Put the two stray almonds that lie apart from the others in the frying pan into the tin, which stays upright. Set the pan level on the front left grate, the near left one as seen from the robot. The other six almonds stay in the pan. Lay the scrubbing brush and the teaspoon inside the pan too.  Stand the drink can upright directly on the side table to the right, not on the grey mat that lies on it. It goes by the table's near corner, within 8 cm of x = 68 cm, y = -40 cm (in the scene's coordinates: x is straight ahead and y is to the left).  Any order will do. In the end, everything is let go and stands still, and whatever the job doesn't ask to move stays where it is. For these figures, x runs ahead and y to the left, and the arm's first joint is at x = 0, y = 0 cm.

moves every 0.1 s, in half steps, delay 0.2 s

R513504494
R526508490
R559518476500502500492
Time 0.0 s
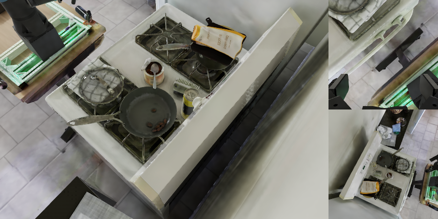C563 R405630415501600499401500484085

R590528462500504500492
R627540447500506500485
R655550435501506501485
R675558428501508501481
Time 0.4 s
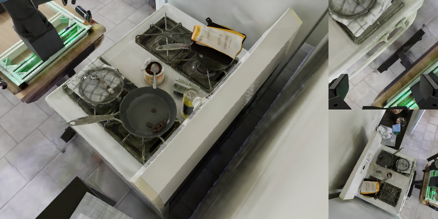C563 R410632412501600499401501485083

R686562423501508501485
R692564423501508501481
R695566420500508500485
R696566422500508500481
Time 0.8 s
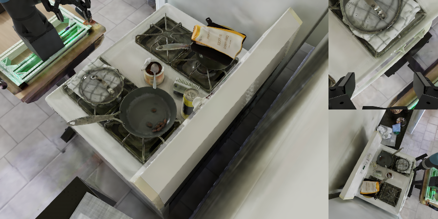C563 R427637405500600499401500488070

R696566422500508500485
R696566422501508501481
R697568419501508501485
R689566423501506501482
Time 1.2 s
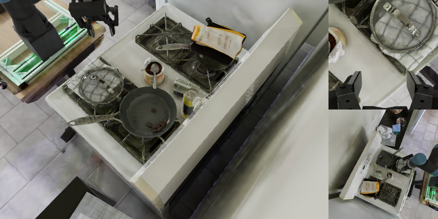C563 R453645394501600499400500492053

R683564425501506501486
R662558434501506501486
R641552445501506501490
R610542457501504501491
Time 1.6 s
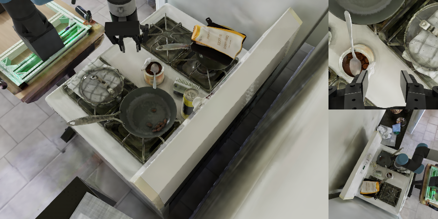C563 R476652384500600500400500495038

R582532469501502501495
R553522481
R532516490
R516512497
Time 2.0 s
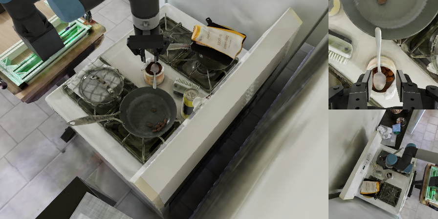C563 R490656378500600500400500497030

R507508499
R501506501
R500504503
hold
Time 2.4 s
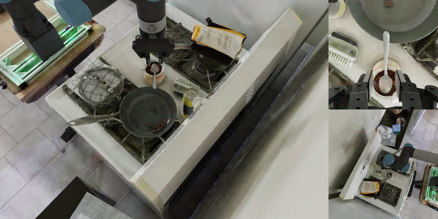C563 R493658377500600500400500497028

hold
hold
hold
hold
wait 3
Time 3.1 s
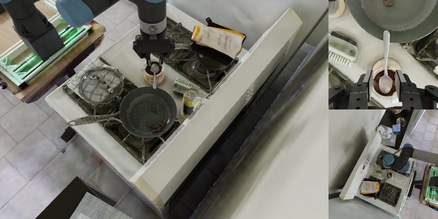C563 R494659377499600500400499497028

R499496499
hold
hold
hold
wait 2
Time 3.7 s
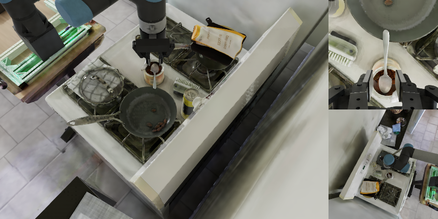C563 R493658378499600500400499497028

hold
R499514499
R499528499
R497562500
R496594498
R494618500
R494632500
R494622500
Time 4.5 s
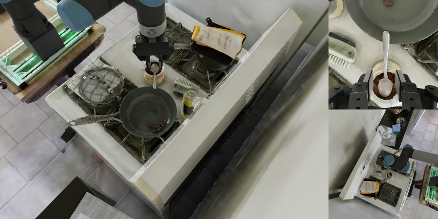C563 R493663377500600500400500497028

R496608501
R497586500
R499566501
R499546501
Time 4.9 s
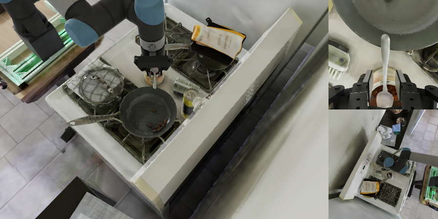C563 R493677377500600500400500497028

R499532501
R499522501
R499516501
R499512501
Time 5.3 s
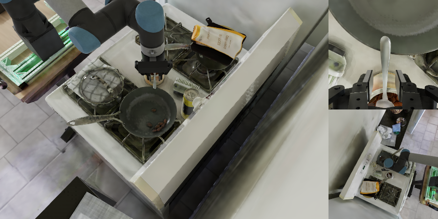C563 R493682377500600500400500497028

R499508501
hold
hold
hold
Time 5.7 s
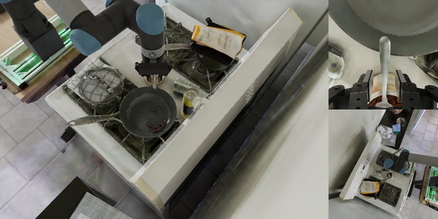C563 R492684377500600500400500497028

R500496500
R500496500
R500496500
R500496500
R501496499
R501496499
R501496499
R501496499499500499472
R501496499499500499472
R501496499499500499472
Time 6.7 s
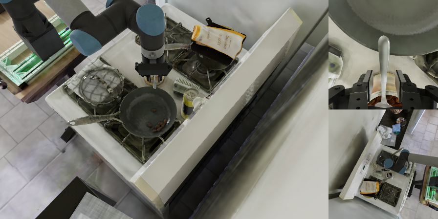C563 R492684377499600501400499497028

R501496499
R500486492500500500479
R499476484500500500492
R501454475500500500492
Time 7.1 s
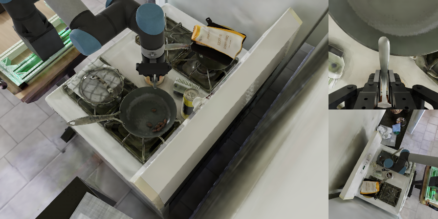C563 R493684377500600500400500497008

R502434466500500500492
R494432452504502499492
R487436439508504500492
R472452407520508501492
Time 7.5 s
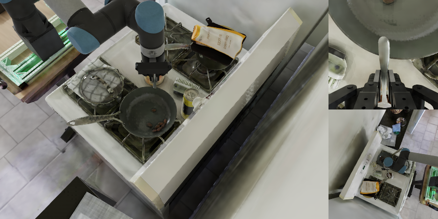C563 R493679374500600500400500497008

R459470378530512500492
R448488353538516500492
R441502337543518499492
R444512346543518499492
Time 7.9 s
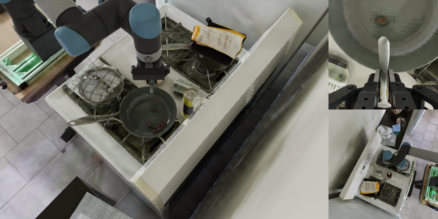C563 R491673367500600505400500499008

R447520359540516499492
R457522390531514499492
R466524415524510500492
R479520447516506499492
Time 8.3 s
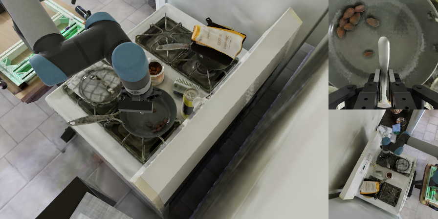C563 R484672348501598521400500506008

R487516468511504501492
R494514484506502500492
R498510491
R500510497
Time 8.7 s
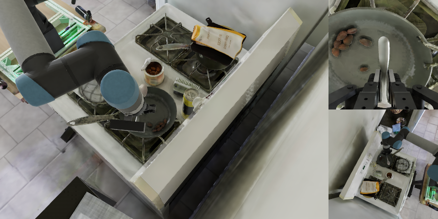C563 R480674338503595530401500510008

R500510500
R500508500
R500506500
hold
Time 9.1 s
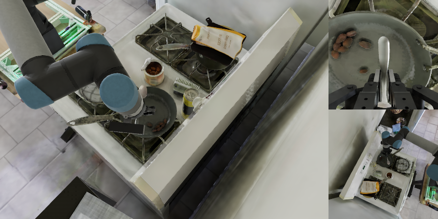C563 R480674337503595531401500510008

hold
hold
hold
hold
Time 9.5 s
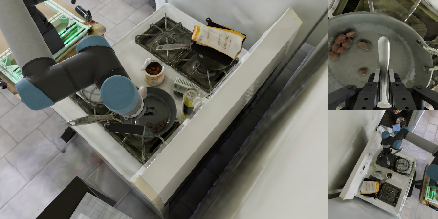C563 R480675337503595531401499510008

R499510501500504500492
R497522503500508500492
R497546503500512500492
R497566506500514500492
R497570506500512500492
R497568503500508500492
R497558503
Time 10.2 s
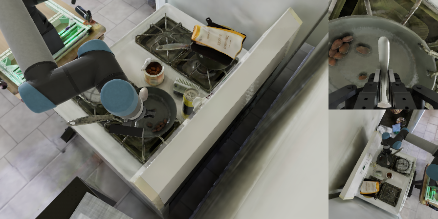C563 R480680337504595531401499514008

R497548503
R499534501500502500514
R499522501500502500506
R499514501500500500506
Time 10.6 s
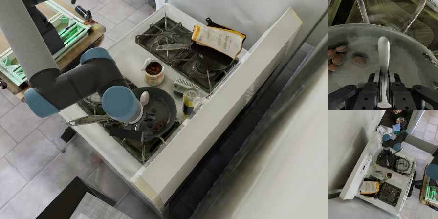C563 R480686337505595531401499517008

R500508503501500501506
R498506504
R498506504
R498504504
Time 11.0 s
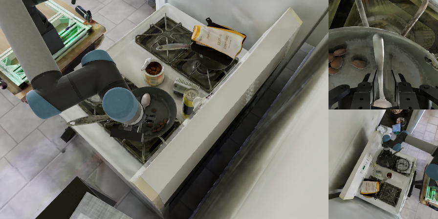C563 R480688337505595530401500517019

R499504501
R499504501
R499504501
R499504501
R499504501
R499504501
R499504501
R499504501
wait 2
R497490497
R498476491
R499460487499488499500
R504446483494478497500
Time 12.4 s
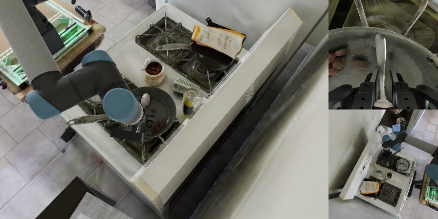C563 R480688337505595531401499517015

R511450485488452492500
R516460488482430489500
R523468493476408489506
R526474496474394486506
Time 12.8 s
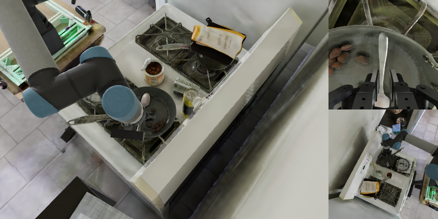C563 R480683336503595530400501508014

R530474497471386486509
R533474497470380484509
R533472497470382484509
R533474497470384484506
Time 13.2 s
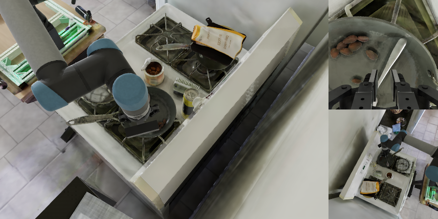C563 R482682335498597522404504474017

R528474499474396486506
R527476500476408489500
R521480502482430492500
R517482501486446494500
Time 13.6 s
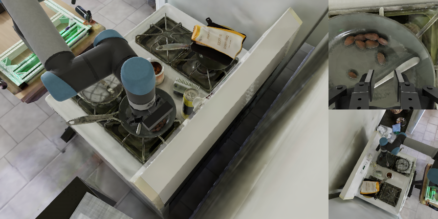C563 R486679334498600508431504428026

R513484502490466495500
R507486502493478495500
R506488503496488498500
R503488503496494498500
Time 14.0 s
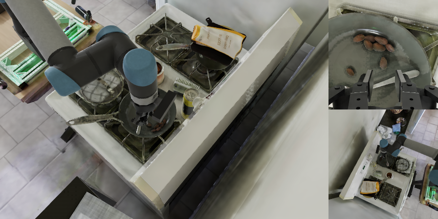C563 R488678334499600502451501413028

R503488503
R503488503
R503490503
R503492503
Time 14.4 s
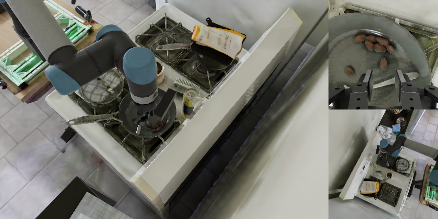C563 R488678334500600501454500411028

R501496501
hold
hold
hold
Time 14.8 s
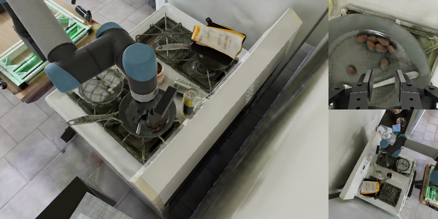C563 R488677335500600500455500411028

hold
R499516499501504501500
R497528500501506501500
R496556501501508501500
R494582500500510500500
R494590500500508500500
R496590498501506499500
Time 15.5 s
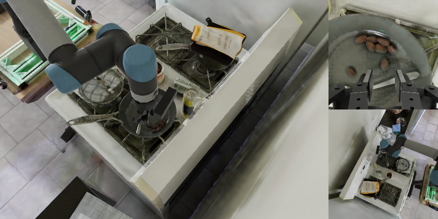C563 R488679335500600500453500412028

R497576500
R497562500
R497544500
R496532498
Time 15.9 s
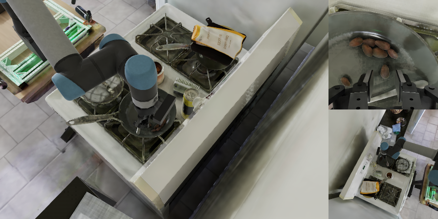C563 R488688335500600499451500413028

R496522498
R496516498
R496512498
R497508500
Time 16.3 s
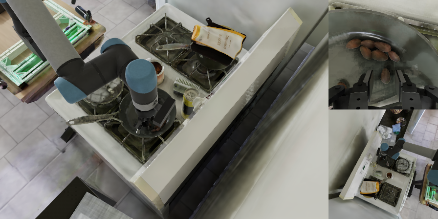C563 R488691335501600500450500413028

R499504499
hold
hold
hold
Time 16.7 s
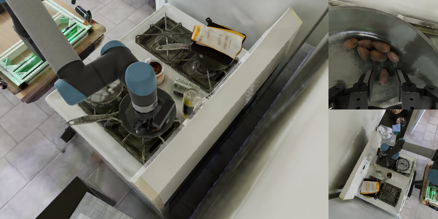C563 R488693335500600500450500413028

R501496501
R501496501
R501496501
R501496501
R503496500
R501496499
R503494500499500501472
R503492500499500501472
R503494500499500501472
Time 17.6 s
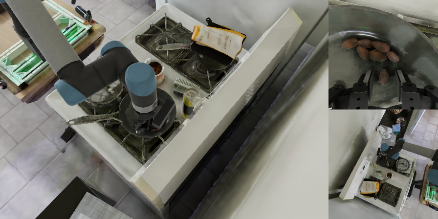C563 R488693335500600500450501413028

R501494499
R501482499500500500480
R500470500500500500490
R501442513500492497489
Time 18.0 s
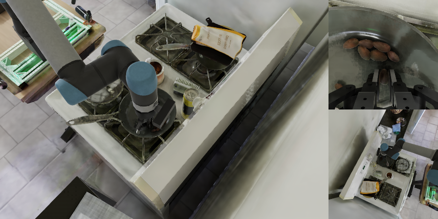C563 R488692335500600500450500413011

R502418526502484496489
R502400565503462489490
R504390599505442485490
R503402637507424480490
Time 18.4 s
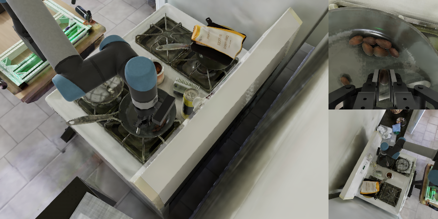C563 R488687336500600500452500412011

R503416664508410476490
R502444687508402476490
R503468700508398474490
R503494700510402475490
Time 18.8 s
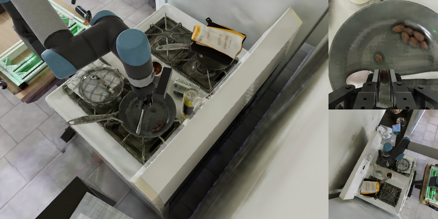C563 R488675350507600504479505402011

R503510694508406476490
R502522671508416479490
R501528650507426480490
R500526616505444485490
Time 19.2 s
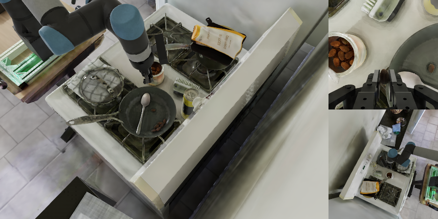C563 R489672370513599511516509402011

R500522589503456489490
R500516559503472492490
R498510537502484496490
R499506520500492497490
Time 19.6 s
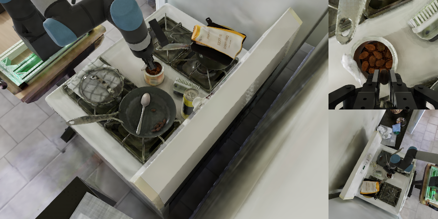C563 R489675388516597518545509411011

R499504511
R500502506
R500502506
R498502504
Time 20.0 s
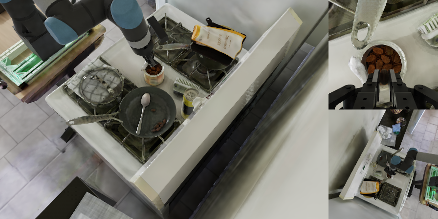C563 R489676391517597519550508414011

hold
hold
hold
hold
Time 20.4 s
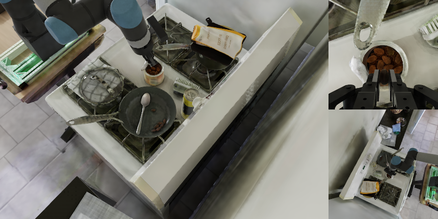C563 R489676392517597519550508414011

R503510500
R503520503
R507542507
R509564513
R511572515
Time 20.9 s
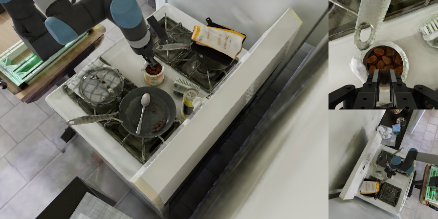C563 R489677392517597519550508414011

R511574515
R511564512
R508554509
R505540506501500501514
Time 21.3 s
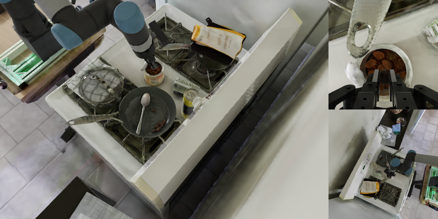C563 R490683393517597519550507414011

R504526504501500501509
R501518504501500501509
R500512503501500501509
R499510501501500501508
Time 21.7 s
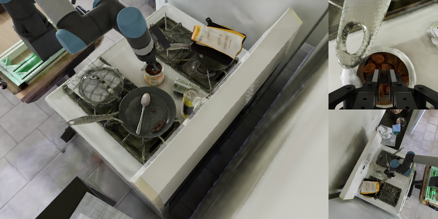C563 R491688394517597519550508414011

R499510501
R500508500
R500506500
hold
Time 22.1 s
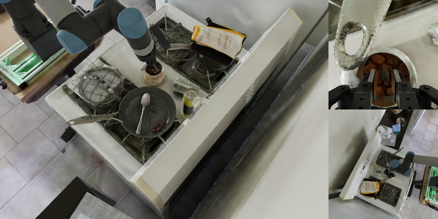C563 R491689395517597519550508414020

hold
hold
hold
R501496499
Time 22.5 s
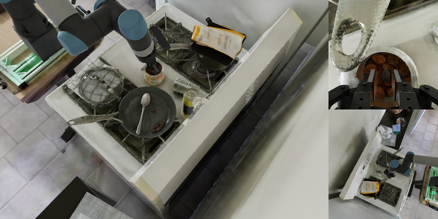C563 R491690395517597519550509414020

R501496499
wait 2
R497484497
R495470494
R491446484500502500500
R487424474500504500500
R489428443497520506500
R493438418494532511500
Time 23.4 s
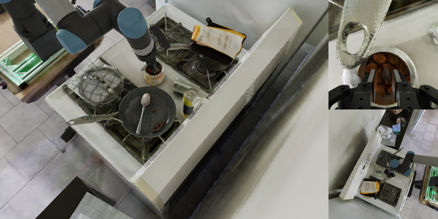C563 R491687394517597520550509414020

R498456372489556518500
R502470339486572523500
R505482318485584528506
R505488309483590529506
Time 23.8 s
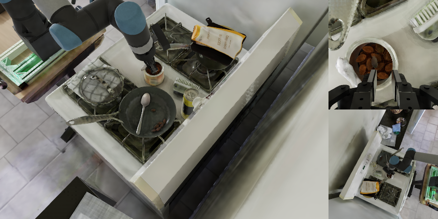C563 R490679386515598516539509408020

R504494323485582528508
R502496342486574523508
R500498375491558519505
R499500404492544515500
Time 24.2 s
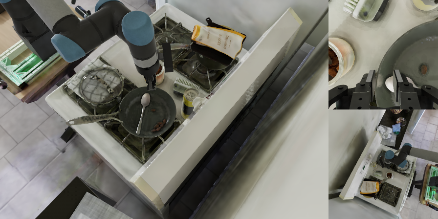C563 R491677367508599506509506401023

R497502438495530510500
R496504460497518506500
R495504477498510504500
R496504487
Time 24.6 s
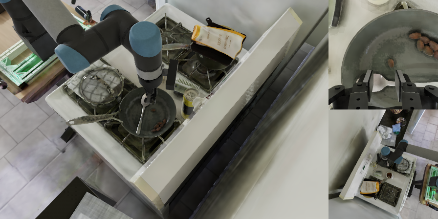C563 R492676353502600501486501401028

R495504491
R495504494
R496504496
R497504497
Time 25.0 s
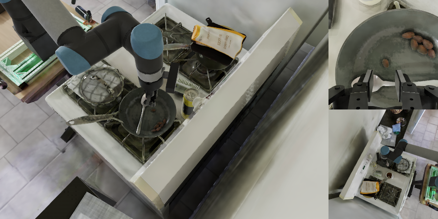C563 R492676350500600500482500402028

hold
hold
hold
hold
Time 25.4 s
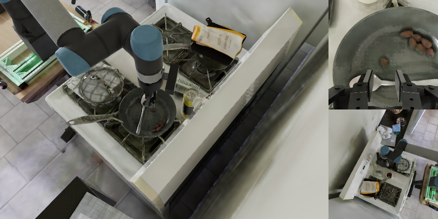C563 R492677350500600500481500402028

hold
R501506501500492500500
R501512501500486500500
R503528500500470500500
R503542500500456500500
R503560503500454500500
R503574503500458500500
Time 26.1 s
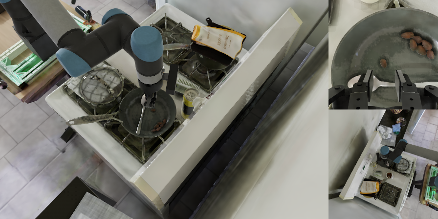C563 R492678350500600500485500401028

R501576504500470500500
R501572504500482500500
R500560506500490500500
R500548506
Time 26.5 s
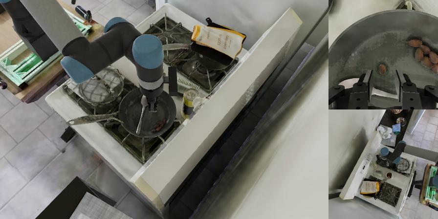C563 R492685349500600500504500400028

R500534506
R500522506
R500514506
R500510506
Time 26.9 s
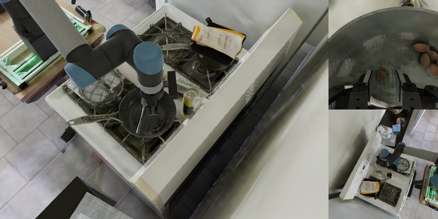C563 R492691349500600500506500400028

R501506504
R501504504
hold
hold
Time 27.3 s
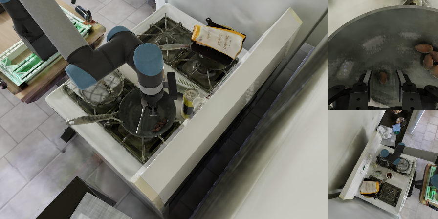C563 R492692349500600500507500400028

hold
hold
hold
R499496499500500500472
R500496497500500500472
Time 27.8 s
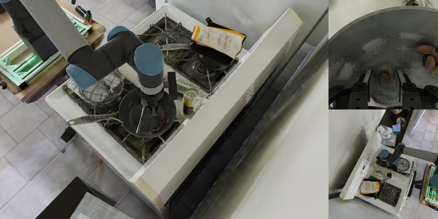C563 R492693350500600500507500400028

R500496497500500500472
R500496497
R500482497500500500480
R501470499500500500492
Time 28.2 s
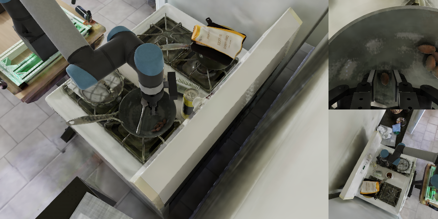C563 R492693350500600500507500400014

R499440511502500496492
R497412524502500493492
R493390561505500482492
R487378593508500474492
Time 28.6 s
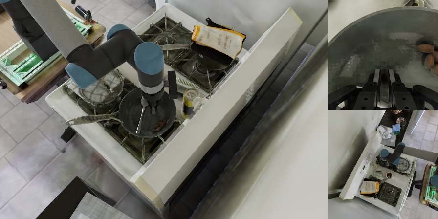C563 R492690350500600501507501400009

R482396632512500465492
R478418660513500458492
R475452672513500458492
R474480677513500458492
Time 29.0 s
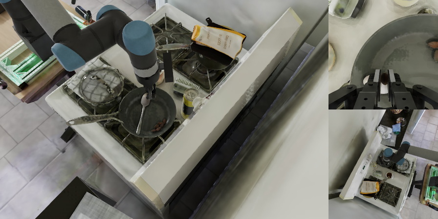C563 R491678360509600504507503400009

R477502662512500462492
R479516643510500467492
R485520611508500474492
R489518586507500480492
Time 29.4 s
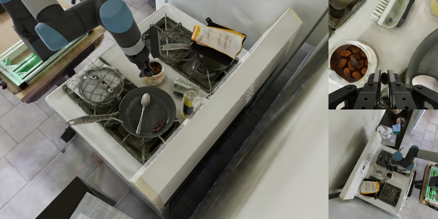C563 R488674378524597509508507401009

R492512556504500486492
R494506535502500493492
R498502521
R499500511
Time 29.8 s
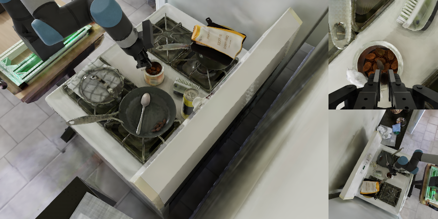C563 R487677391534593512509510401009

R501498507
R501498504
R500496503
hold
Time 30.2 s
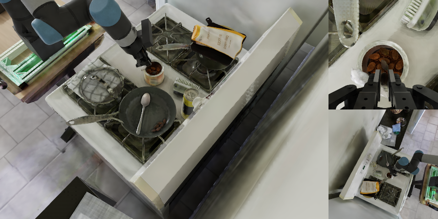C563 R486677393535593512509510401009

hold
hold
hold
hold
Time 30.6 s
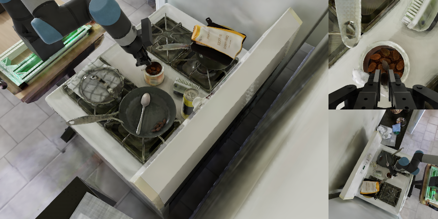C563 R486677393535593512509510401009

R504512502
R508522503
R515542505
R524562508
R526570508
R525572510
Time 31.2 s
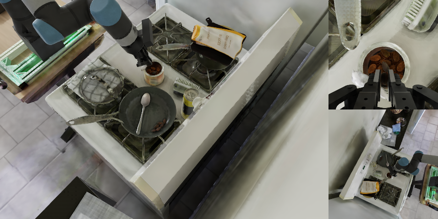C563 R487678393535593512509509401009

R520564507
R515554505
R510538505500500500514
R506526503500500500512
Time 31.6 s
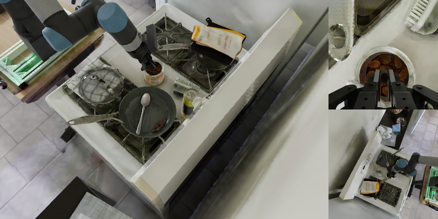C563 R490685394536593512509509401009

R501518501500500500512
R500512500501500501512
R500510500501500501509
R500508500
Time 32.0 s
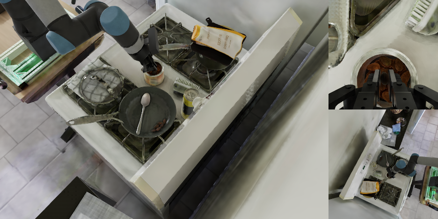C563 R491688395536593512509509401016

R500506500
hold
hold
hold
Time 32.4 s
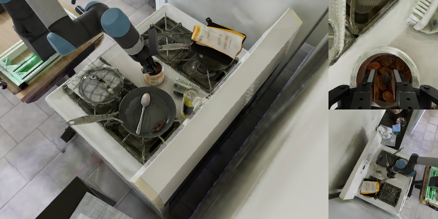C563 R491690395535593512509510401020

R501496499
R501496499
hold
R496484498
R490474495
R483444491499502499500
R477416483499504499500
R495392464496518498513
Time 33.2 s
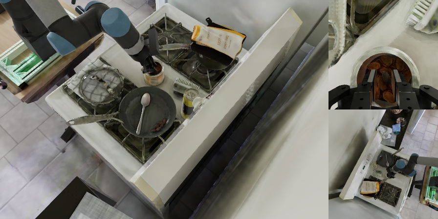C563 R491689395535593513509510401020

R515376448494528497513
R543370426492544497528
R567368407490554495528
R591392385490562495537
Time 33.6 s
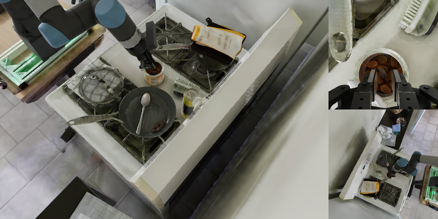C563 R490678391536593510504509400023

R607416371487566495530
R616448363487564495536
R619470363489562497527
R608486375490556495528
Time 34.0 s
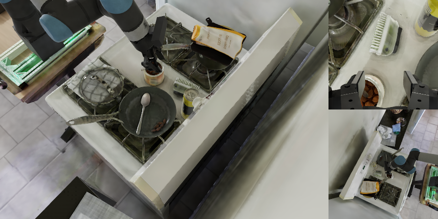C563 R500665379538592497480505402051

R596494389492548497520
R575498413493538495516
R558500433494528497510
R537502458496518498507
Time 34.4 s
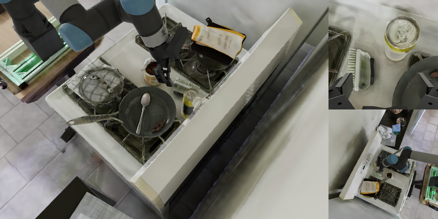C563 R513662363537591484457501410077

R522504474499510499500
R512504486
R506504495
R503504497
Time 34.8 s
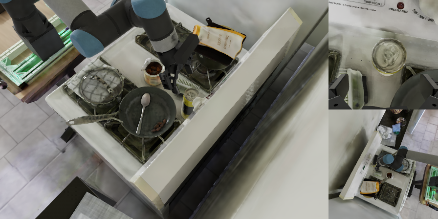C563 R519661357536591478449500414085

hold
hold
hold
hold
hold
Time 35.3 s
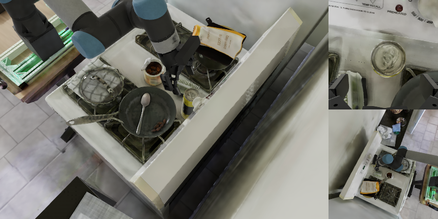C563 R519662357536591478448500414085

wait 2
R505512493
R511526485
R521554476
R531578469
R536586468
R535588471
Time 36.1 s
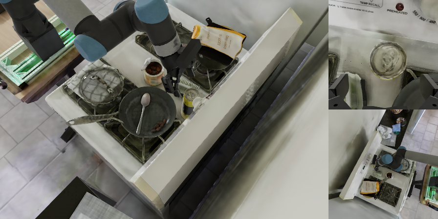C563 R521665355536591479449500414085

R529572476
R524558481
R516536488
R510522493
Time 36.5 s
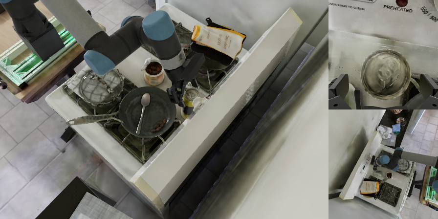C563 R524675352536591479449500414085

R506510495
R503504497
hold
hold
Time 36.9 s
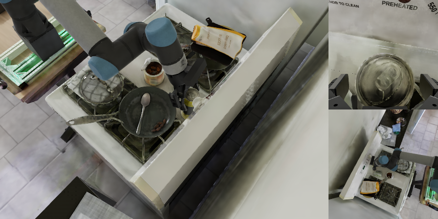C563 R526679351536591479449500414085

hold
R500500500500500500460
R500500500500500500460
R500500500500500500460
hold
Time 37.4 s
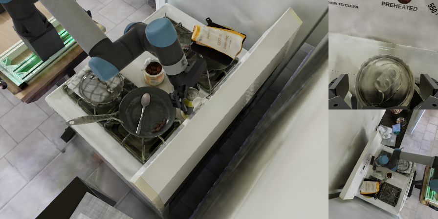C563 R526679351536591479449500414085

R500500500500500500460
R500500500500500500460
R496486504500500500460
R493472507500500500460
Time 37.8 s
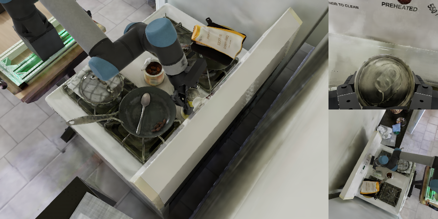C563 R526679351536591479449500414053

R485432513500502500460
R479392516
R479354516500504500490
R480326513500506500490
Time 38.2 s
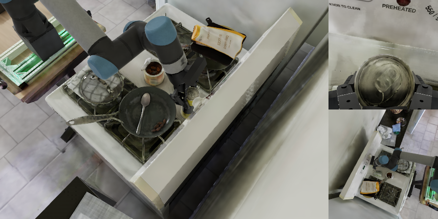C563 R525676351536591479448500414053

R469330498500506500490
R458342484497508500490
R426380457497508500490
R396412433499508499490
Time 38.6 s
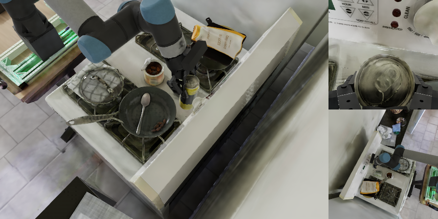C563 R523662353535591478447501415053

R363442408499510499490
R338464393499510499490
R323478382499510499490
R313484378499510499490
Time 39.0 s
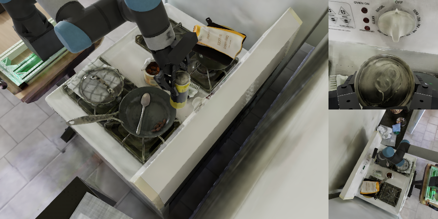C563 R512649346535591477444500417053

R311488375499510499490
R308490375500512500490
R308490375500512500490
R307490373500512500490
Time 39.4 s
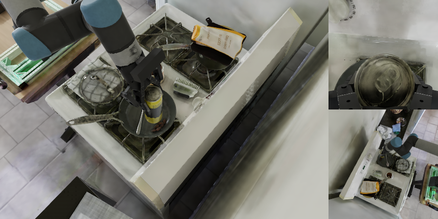C563 R491648331534591475441500420053

R307492373499510499490
R307492373499510499490
R307492373499510499490
R306492376499510499490
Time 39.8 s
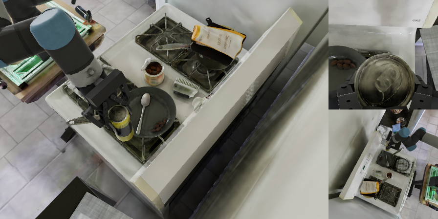C563 R469647316532591474437500423053

R306492376500510500490
R306492376500512500490
R309494376500512500490
R311498375500512500490
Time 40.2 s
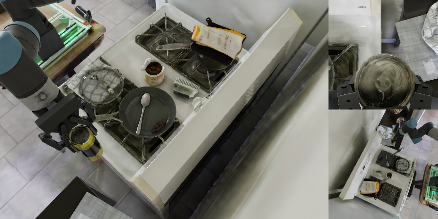C563 R446647300531591472434500425053

R324516384500510500490
R337532392499510499490
R361564410499510499490
R385590424499510499490
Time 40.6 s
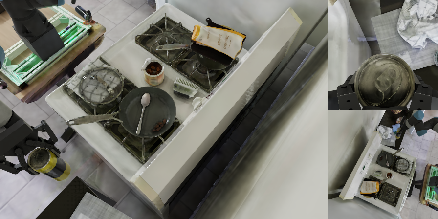C563 R425648286530591471430500428053

R415626445500510500490
R440656460500512500490
R461684478500512500490
R476704489500512500490
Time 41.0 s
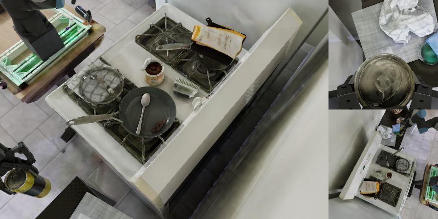C563 R410658276529591469427500431053

R485710495500510500490
R492710500500510500490
R493690501500508500490
R494668503500506500490
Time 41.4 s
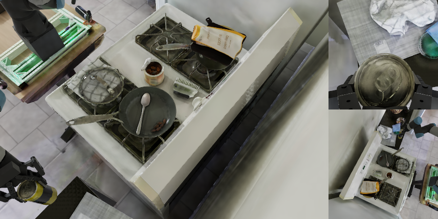C563 R407681274527591468424500435053

R496632504
R496600504
R498566504
R498540504
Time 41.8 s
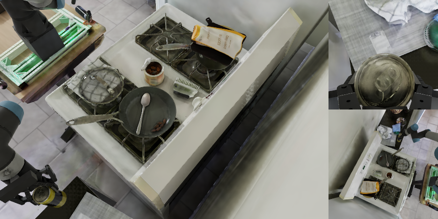C563 R407699273527591467423500437053

R498522504
R498512504
R497506503
R499504501
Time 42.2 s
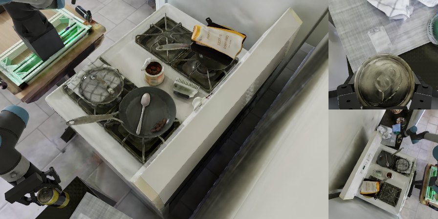C563 R407707274526591467422500437053

hold
hold
hold
hold
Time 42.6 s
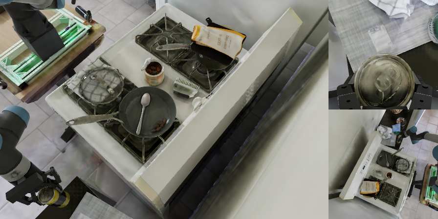C563 R407708274526591467422500437053

R500510500
R500524500
R500546500
R500564500
R500566500
R500560500
R500548500
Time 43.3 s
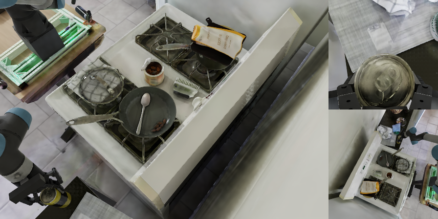C563 R407712274526591467422500437053

R499536499
R499524499
R499514499
R500506497500500500532
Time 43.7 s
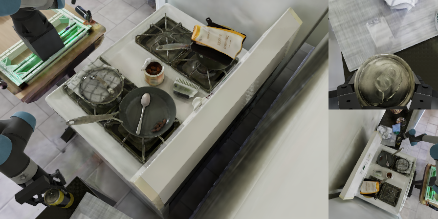C563 R407718274526591467422500437053

R500502497500500500532
R500498497500500500532
R500498497500500500532
R500496497500500500532
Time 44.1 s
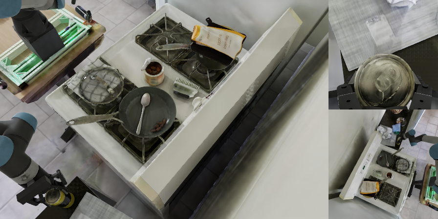C563 R407720274526591467422500437053

R499498499500500500517
hold
hold
hold
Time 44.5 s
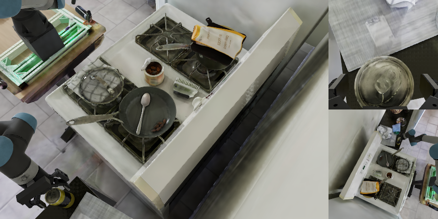C563 R407720274526591467422500437085

R497486506
R492474510
R486438523
R481406536499496499500
R495368551497482494500
R508340563498470491500
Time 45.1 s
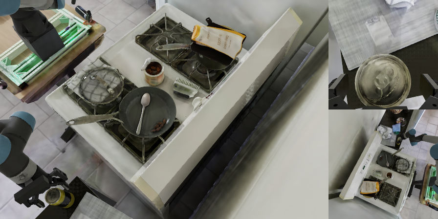C563 R406717275526591467422500437085

R529320571496454487491
R546310577495444486491
R558306582495436483486
R567306585494432481486
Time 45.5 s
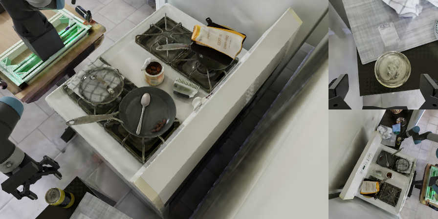C563 R406700281532590470430502429085

R579324596492428480485
R588342603492428480490
R603378620492428480487
R617408635492428480490
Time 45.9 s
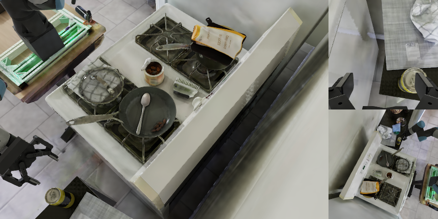C563 R412680289544587478449504414074

R631442651492426480487
R641464661492426480490
R642480663494428481488
R639488663494432481491
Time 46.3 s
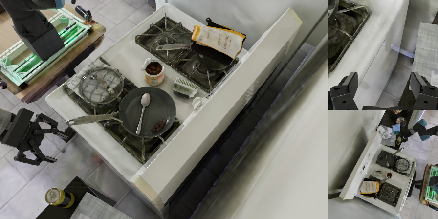C563 R427666305557582492480504402062

R625494646495440483491
R610496630495446486494
R584496602498458489494
R566496578498468491500
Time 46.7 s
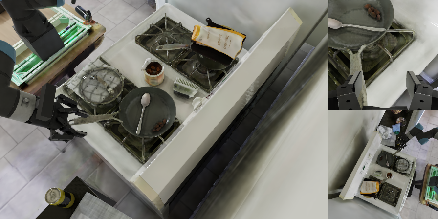C563 R443664323563577507509502400053

R543498553497480494500
R528498534499488496500
R517498522500494497500
R511498515
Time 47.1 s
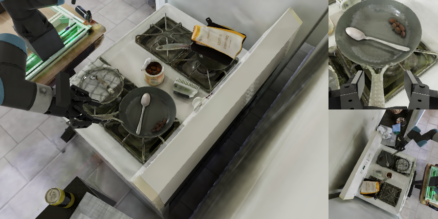C563 R451664333565575516523500403048

R507498510
R505498509
R504498507
R503498506
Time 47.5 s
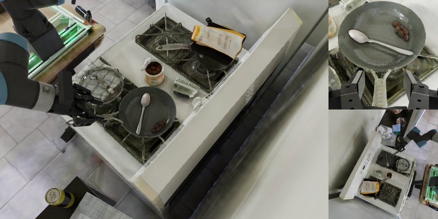C563 R452664334565574517525500403048

hold
hold
hold
hold
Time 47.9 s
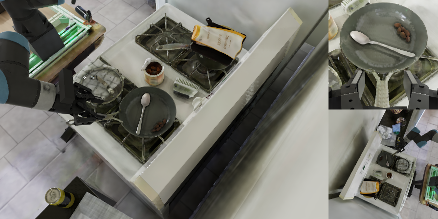C563 R453664335565574517525500403048

hold
R499516499
R499530501
R497560503500502500500
R498588504500504500500
R498596504
R499598501
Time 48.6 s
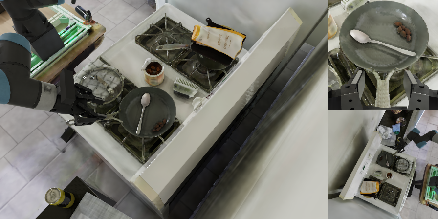C563 R453666336565574517525500403048

R499580501
R499566501
R500544500
R500530500
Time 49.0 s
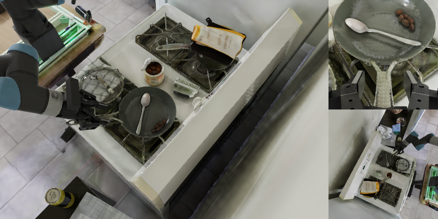C563 R453677336565574516524500403048

R499520499
R499514499
R499510499
R500508500
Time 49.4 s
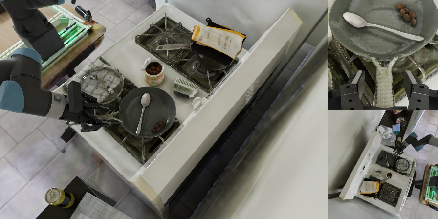C563 R453680336565574516524500403048

R500508500
R500506500
hold
hold
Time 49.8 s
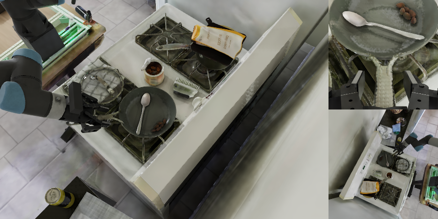C563 R453681336565574516524500403048

hold
hold
hold
R497498500500500500460
R497498500500500500460
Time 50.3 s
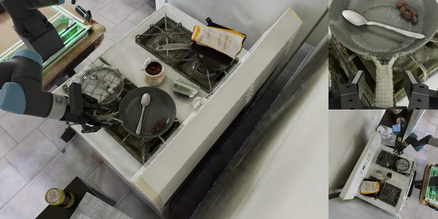C563 R453682336565574516523500403048

R497498500500500500460
hold
R499496499500500500460
R499496499499500501474
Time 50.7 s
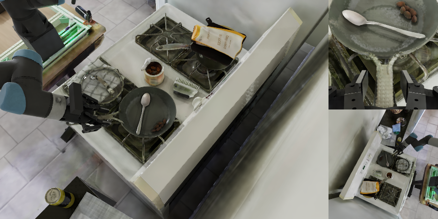C563 R452682336565574516523500403033

R497486500499500501479
R497474500499500501479
R491450508500500500479
R488428516
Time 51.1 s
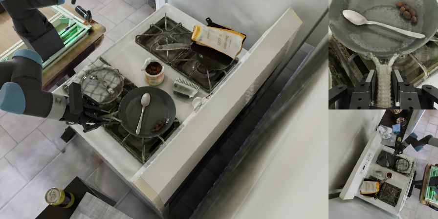C563 R452682336565574516524501403022

R471404540
R456388562
R439388590
R425394611
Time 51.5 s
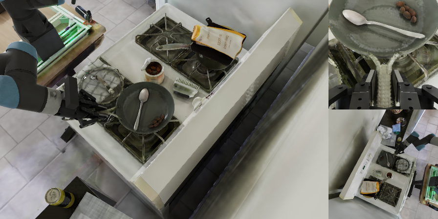C563 R450675339565574516524501403022

R411418632
R404442647
R402464657
R401480665
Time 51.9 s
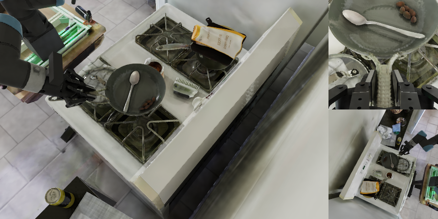C563 R443663349565574516524501403022

R415490671
R429496675
R456498681
R475500684
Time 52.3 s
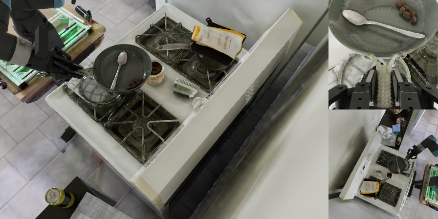C563 R431659368565574516524501403022

R501500688
R519500693
R537500693
R549500691
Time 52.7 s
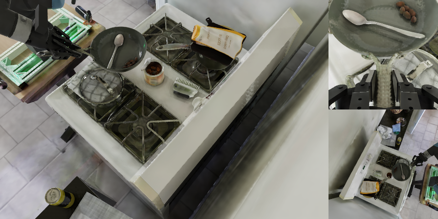C563 R426659392565574516523501403022

R572500678
R591500663
R619500640
R641500623
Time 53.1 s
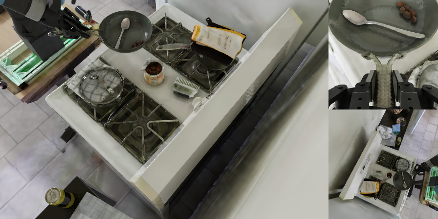C563 R431659415565574516523501403022

R652514605
R657530593
R645550579
R631562567
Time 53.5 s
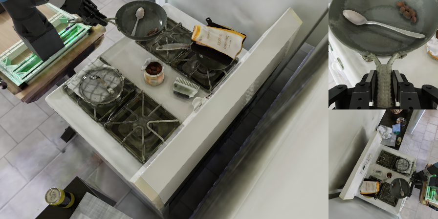C563 R444659428565575516523501403022

R608568553
R590570543
R568560530
R551548521
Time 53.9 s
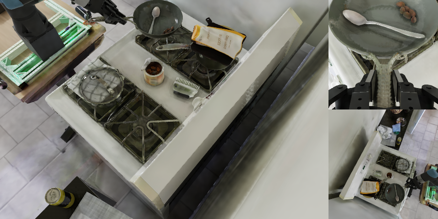C563 R462667438565575516523501403022

R536530513
R522516507
R515506502
R511500501
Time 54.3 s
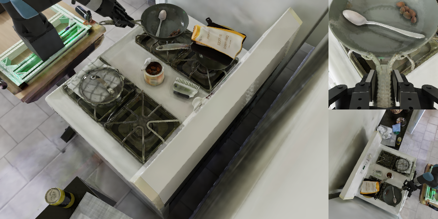C563 R468674441565575516523501403022

R508498500
R507496499
R507496499
R504498499
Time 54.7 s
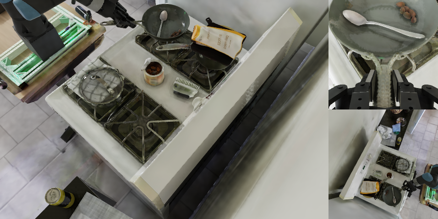C563 R469675442565574516523501403022

hold
hold
hold
hold
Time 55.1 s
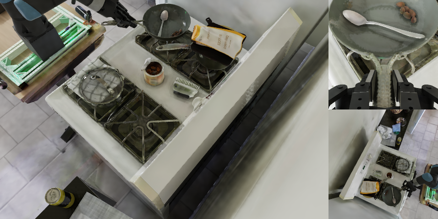C563 R470674441565574516523500403022

hold
R497512500
R499526501
R499536501
R499542501
R499540501
R497536503
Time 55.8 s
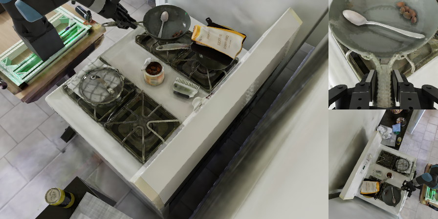C563 R470676441565574516524500403022

R497526503
R497518503
R497510503500500500527
R497506503500500500527
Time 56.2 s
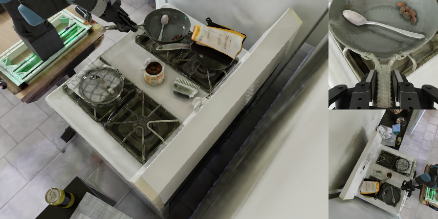C563 R470680441565574516524500403022

R497504503500500500527
R496502501500500500527
R497500500501500501526
R497500500501500501511
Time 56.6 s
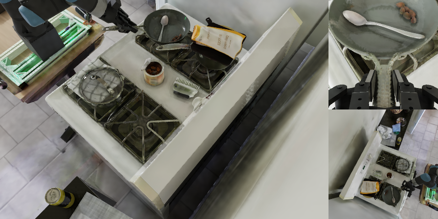C563 R470681441566574516524500403030

hold
hold
hold
hold
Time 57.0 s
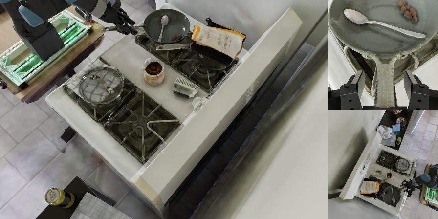C563 R470681442565574516524500403048

hold
hold
R503482497
R503468497
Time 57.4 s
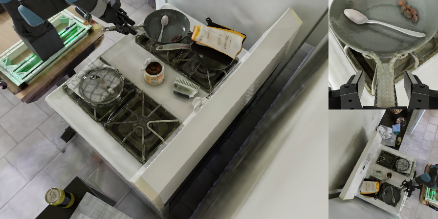C563 R469681442565574516524501403048

R512438486500504503500
R520412474503506506500
R544402438508514515506
R565400408512522522506
R590412376516528529512
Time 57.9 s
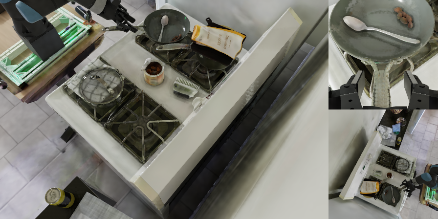C563 R471675440564575516522501403048

R605422354518534535512
R617444337519536539514
R623462329521538541511
R626488326522538542514
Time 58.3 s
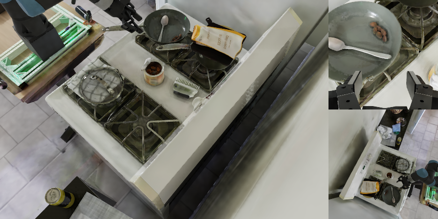C563 R480664426558580514511509401056

R627508325522538542510
R623540332522538542513
R620566337522538542511
R609594350521538541513
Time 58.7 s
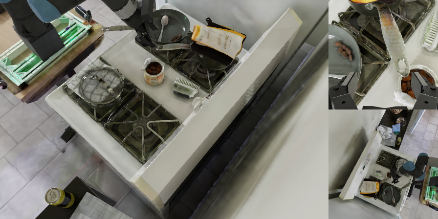C563 R493660407547587513496517402065

R603616361521538541510
R586618381518534535511
R576616399517530531508
R558596424514522525507
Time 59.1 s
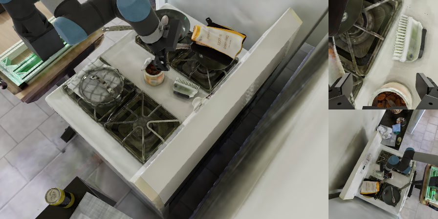C563 R507667388534593515477523406076

R544578444510516520500
R529556466506510513500
R517538480502506509500
R510524491503504506500
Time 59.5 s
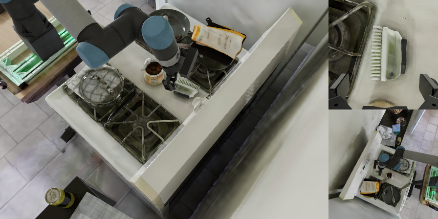C563 R516679376525595517463526411084

R506518497
R504514502
R503512503
R503510503
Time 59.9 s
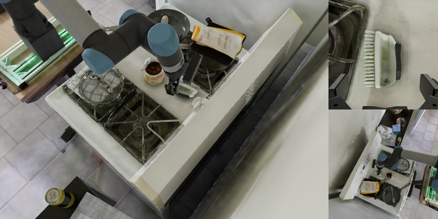C563 R517682373522596518460526412085

R500506503
R500504503
hold
hold
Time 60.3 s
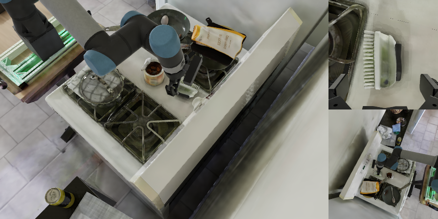C563 R518684373522596518459526413085

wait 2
R503514503
R507528507
R514558512
R520586517
R522594518
R522596518
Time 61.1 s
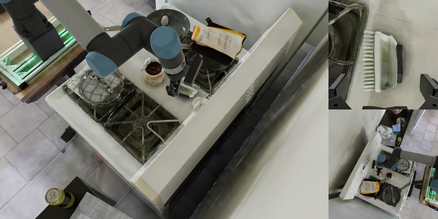C563 R519687374522596518459526412085

R518580516
R512564513
R508544509
R503528506
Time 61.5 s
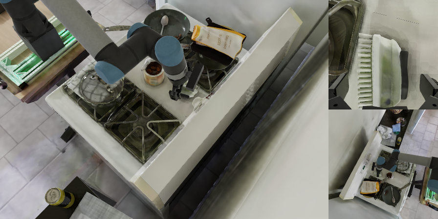C563 R521696376522596518459526412085

R501516504
R500510503
R499506501
R500504500
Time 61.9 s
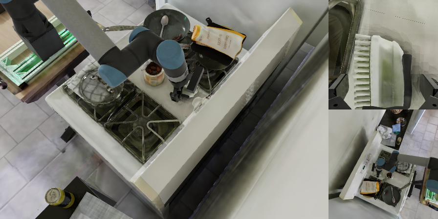C563 R522701377522596518459526412085

hold
hold
hold
hold
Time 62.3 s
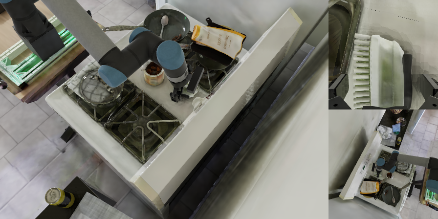C563 R522702377522596518459526412085

hold
hold
R500498500499500499460
R500496500499500499460
R500496500499500499460
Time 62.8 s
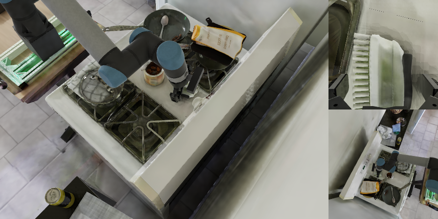C563 R522702377521596519459526413085

hold
R500496500500500500460
R500496500500500500460
R497482497500500500460
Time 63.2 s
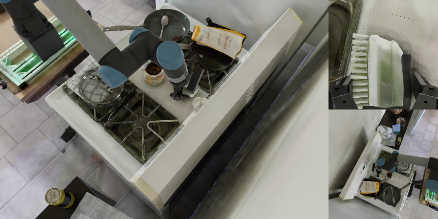C563 R522702377522596518459526412063

R495466494500500500460
R485428489500502500460
R478394485
R469352490500512500490
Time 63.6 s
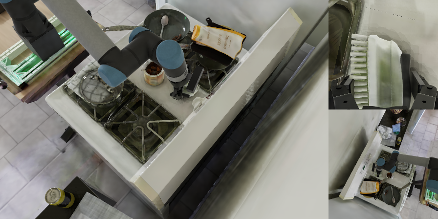C563 R522701377522596518459526412060

R465322500500522500490
R461300517500536500490
R460290533500546500490
R455296552500554500490
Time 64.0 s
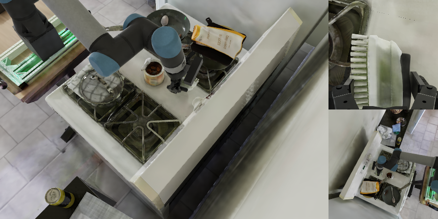C563 R519685376522596517456526414060

R452306566500558500490
R440338592500560500490
R429368613500562500490
R421412642500562500490
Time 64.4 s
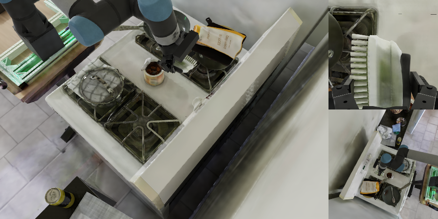C563 R514664380525596513441526423060

R414446661500562500490
R432470681500562500490
R451486690500562500490
R488496698500562500490
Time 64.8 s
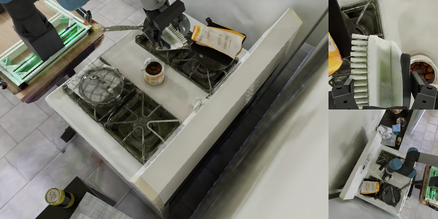C563 R505648397527596505422525443060

R519504699499562499490
R540528690499562499490
R552550680499562499490
R553584657500560500490
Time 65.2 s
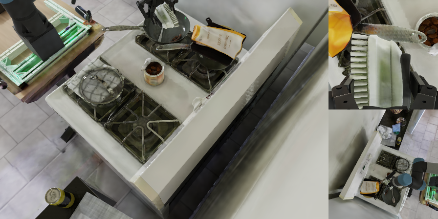C563 R502647417528596499411525462060

R550614636501558499490
R541626608500552500490
R533630587500546500490
R524610562500536500490
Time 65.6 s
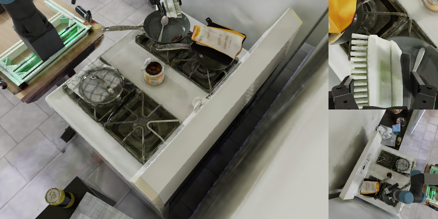C563 R508655440527596491404526489060

R518590546500528500490
R510562529501518501490
R506542519501510501490
R504526510
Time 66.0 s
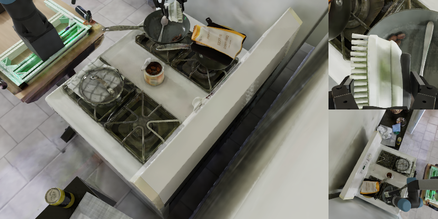C563 R512668448525596486404526505060

R501518504
R501512501
R500510500
R500508500
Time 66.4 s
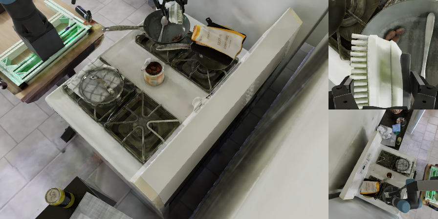C563 R512671450525596486404526508060

R500506500
hold
hold
hold
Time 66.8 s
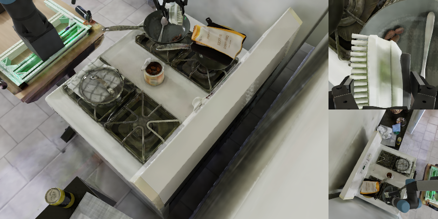C563 R512672450524596486404526508060

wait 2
R503510500
R503524500
R506550500
R506576500
R503582500
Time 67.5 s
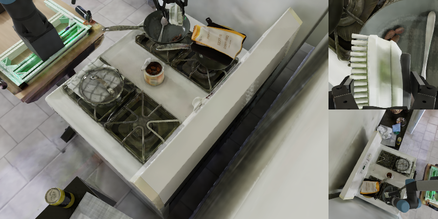C563 R512673450524596486404526508060

R503582500
R500566500
R500552500
R500534500500500500514
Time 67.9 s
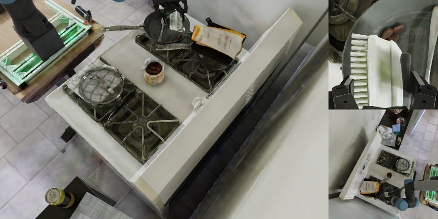C563 R513682450524596486404526508060

R499520501500500500514
R499512501500500500514
R499506501500500500514
R500504500500500500514
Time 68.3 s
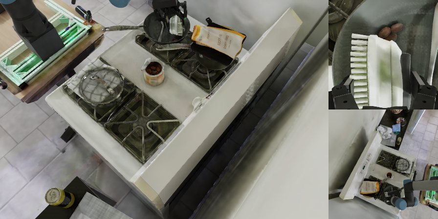C563 R513687450525596486404526508060

hold
hold
hold
hold
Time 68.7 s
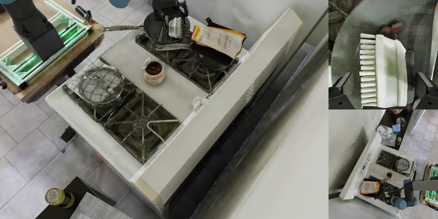C563 R513687450525596486404526508074

hold
R496486501
R493474504
R485438508
R478404512
R480370510500500500506
R484344509499500499506
R490344507499500499510
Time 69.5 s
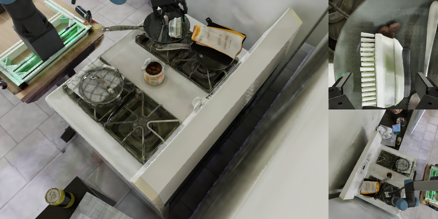C563 R512682451524596486404525508074

R496350504499500499510
R499376501499500499508
R500400500499500499505
R500430500
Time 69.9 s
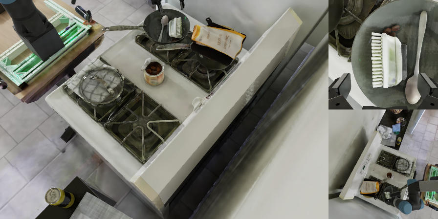C563 R510666452524596486403525508081

R501452501
R503468500
R503478500
R503482500
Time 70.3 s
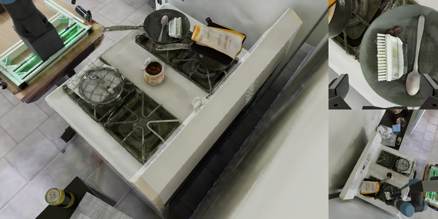C563 R510658452523596486403525508085

R503484500
R503486500
R501490499
R500494500
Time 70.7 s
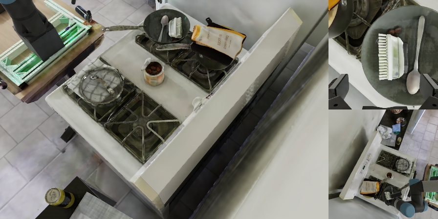C563 R510656452524596486403525508085

hold
hold
hold
R500504500
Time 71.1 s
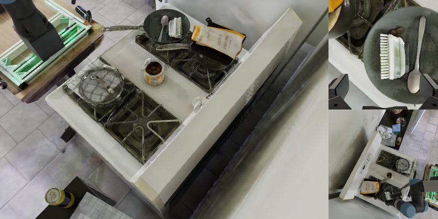C563 R510655452525596485404526508085

R500504500
R500504500
hold
hold
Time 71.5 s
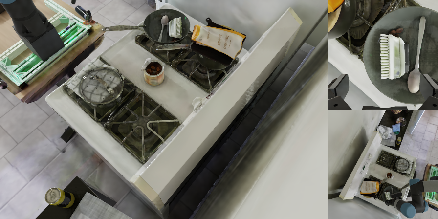C563 R510655452525596485404526508085

hold
hold
hold
hold
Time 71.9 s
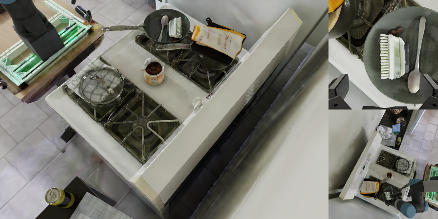C563 R510655452525596485404526508085

hold
hold
hold
hold
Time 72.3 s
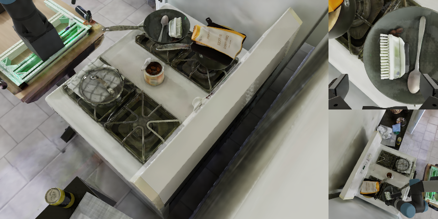C563 R510655452524596485404526508085

done
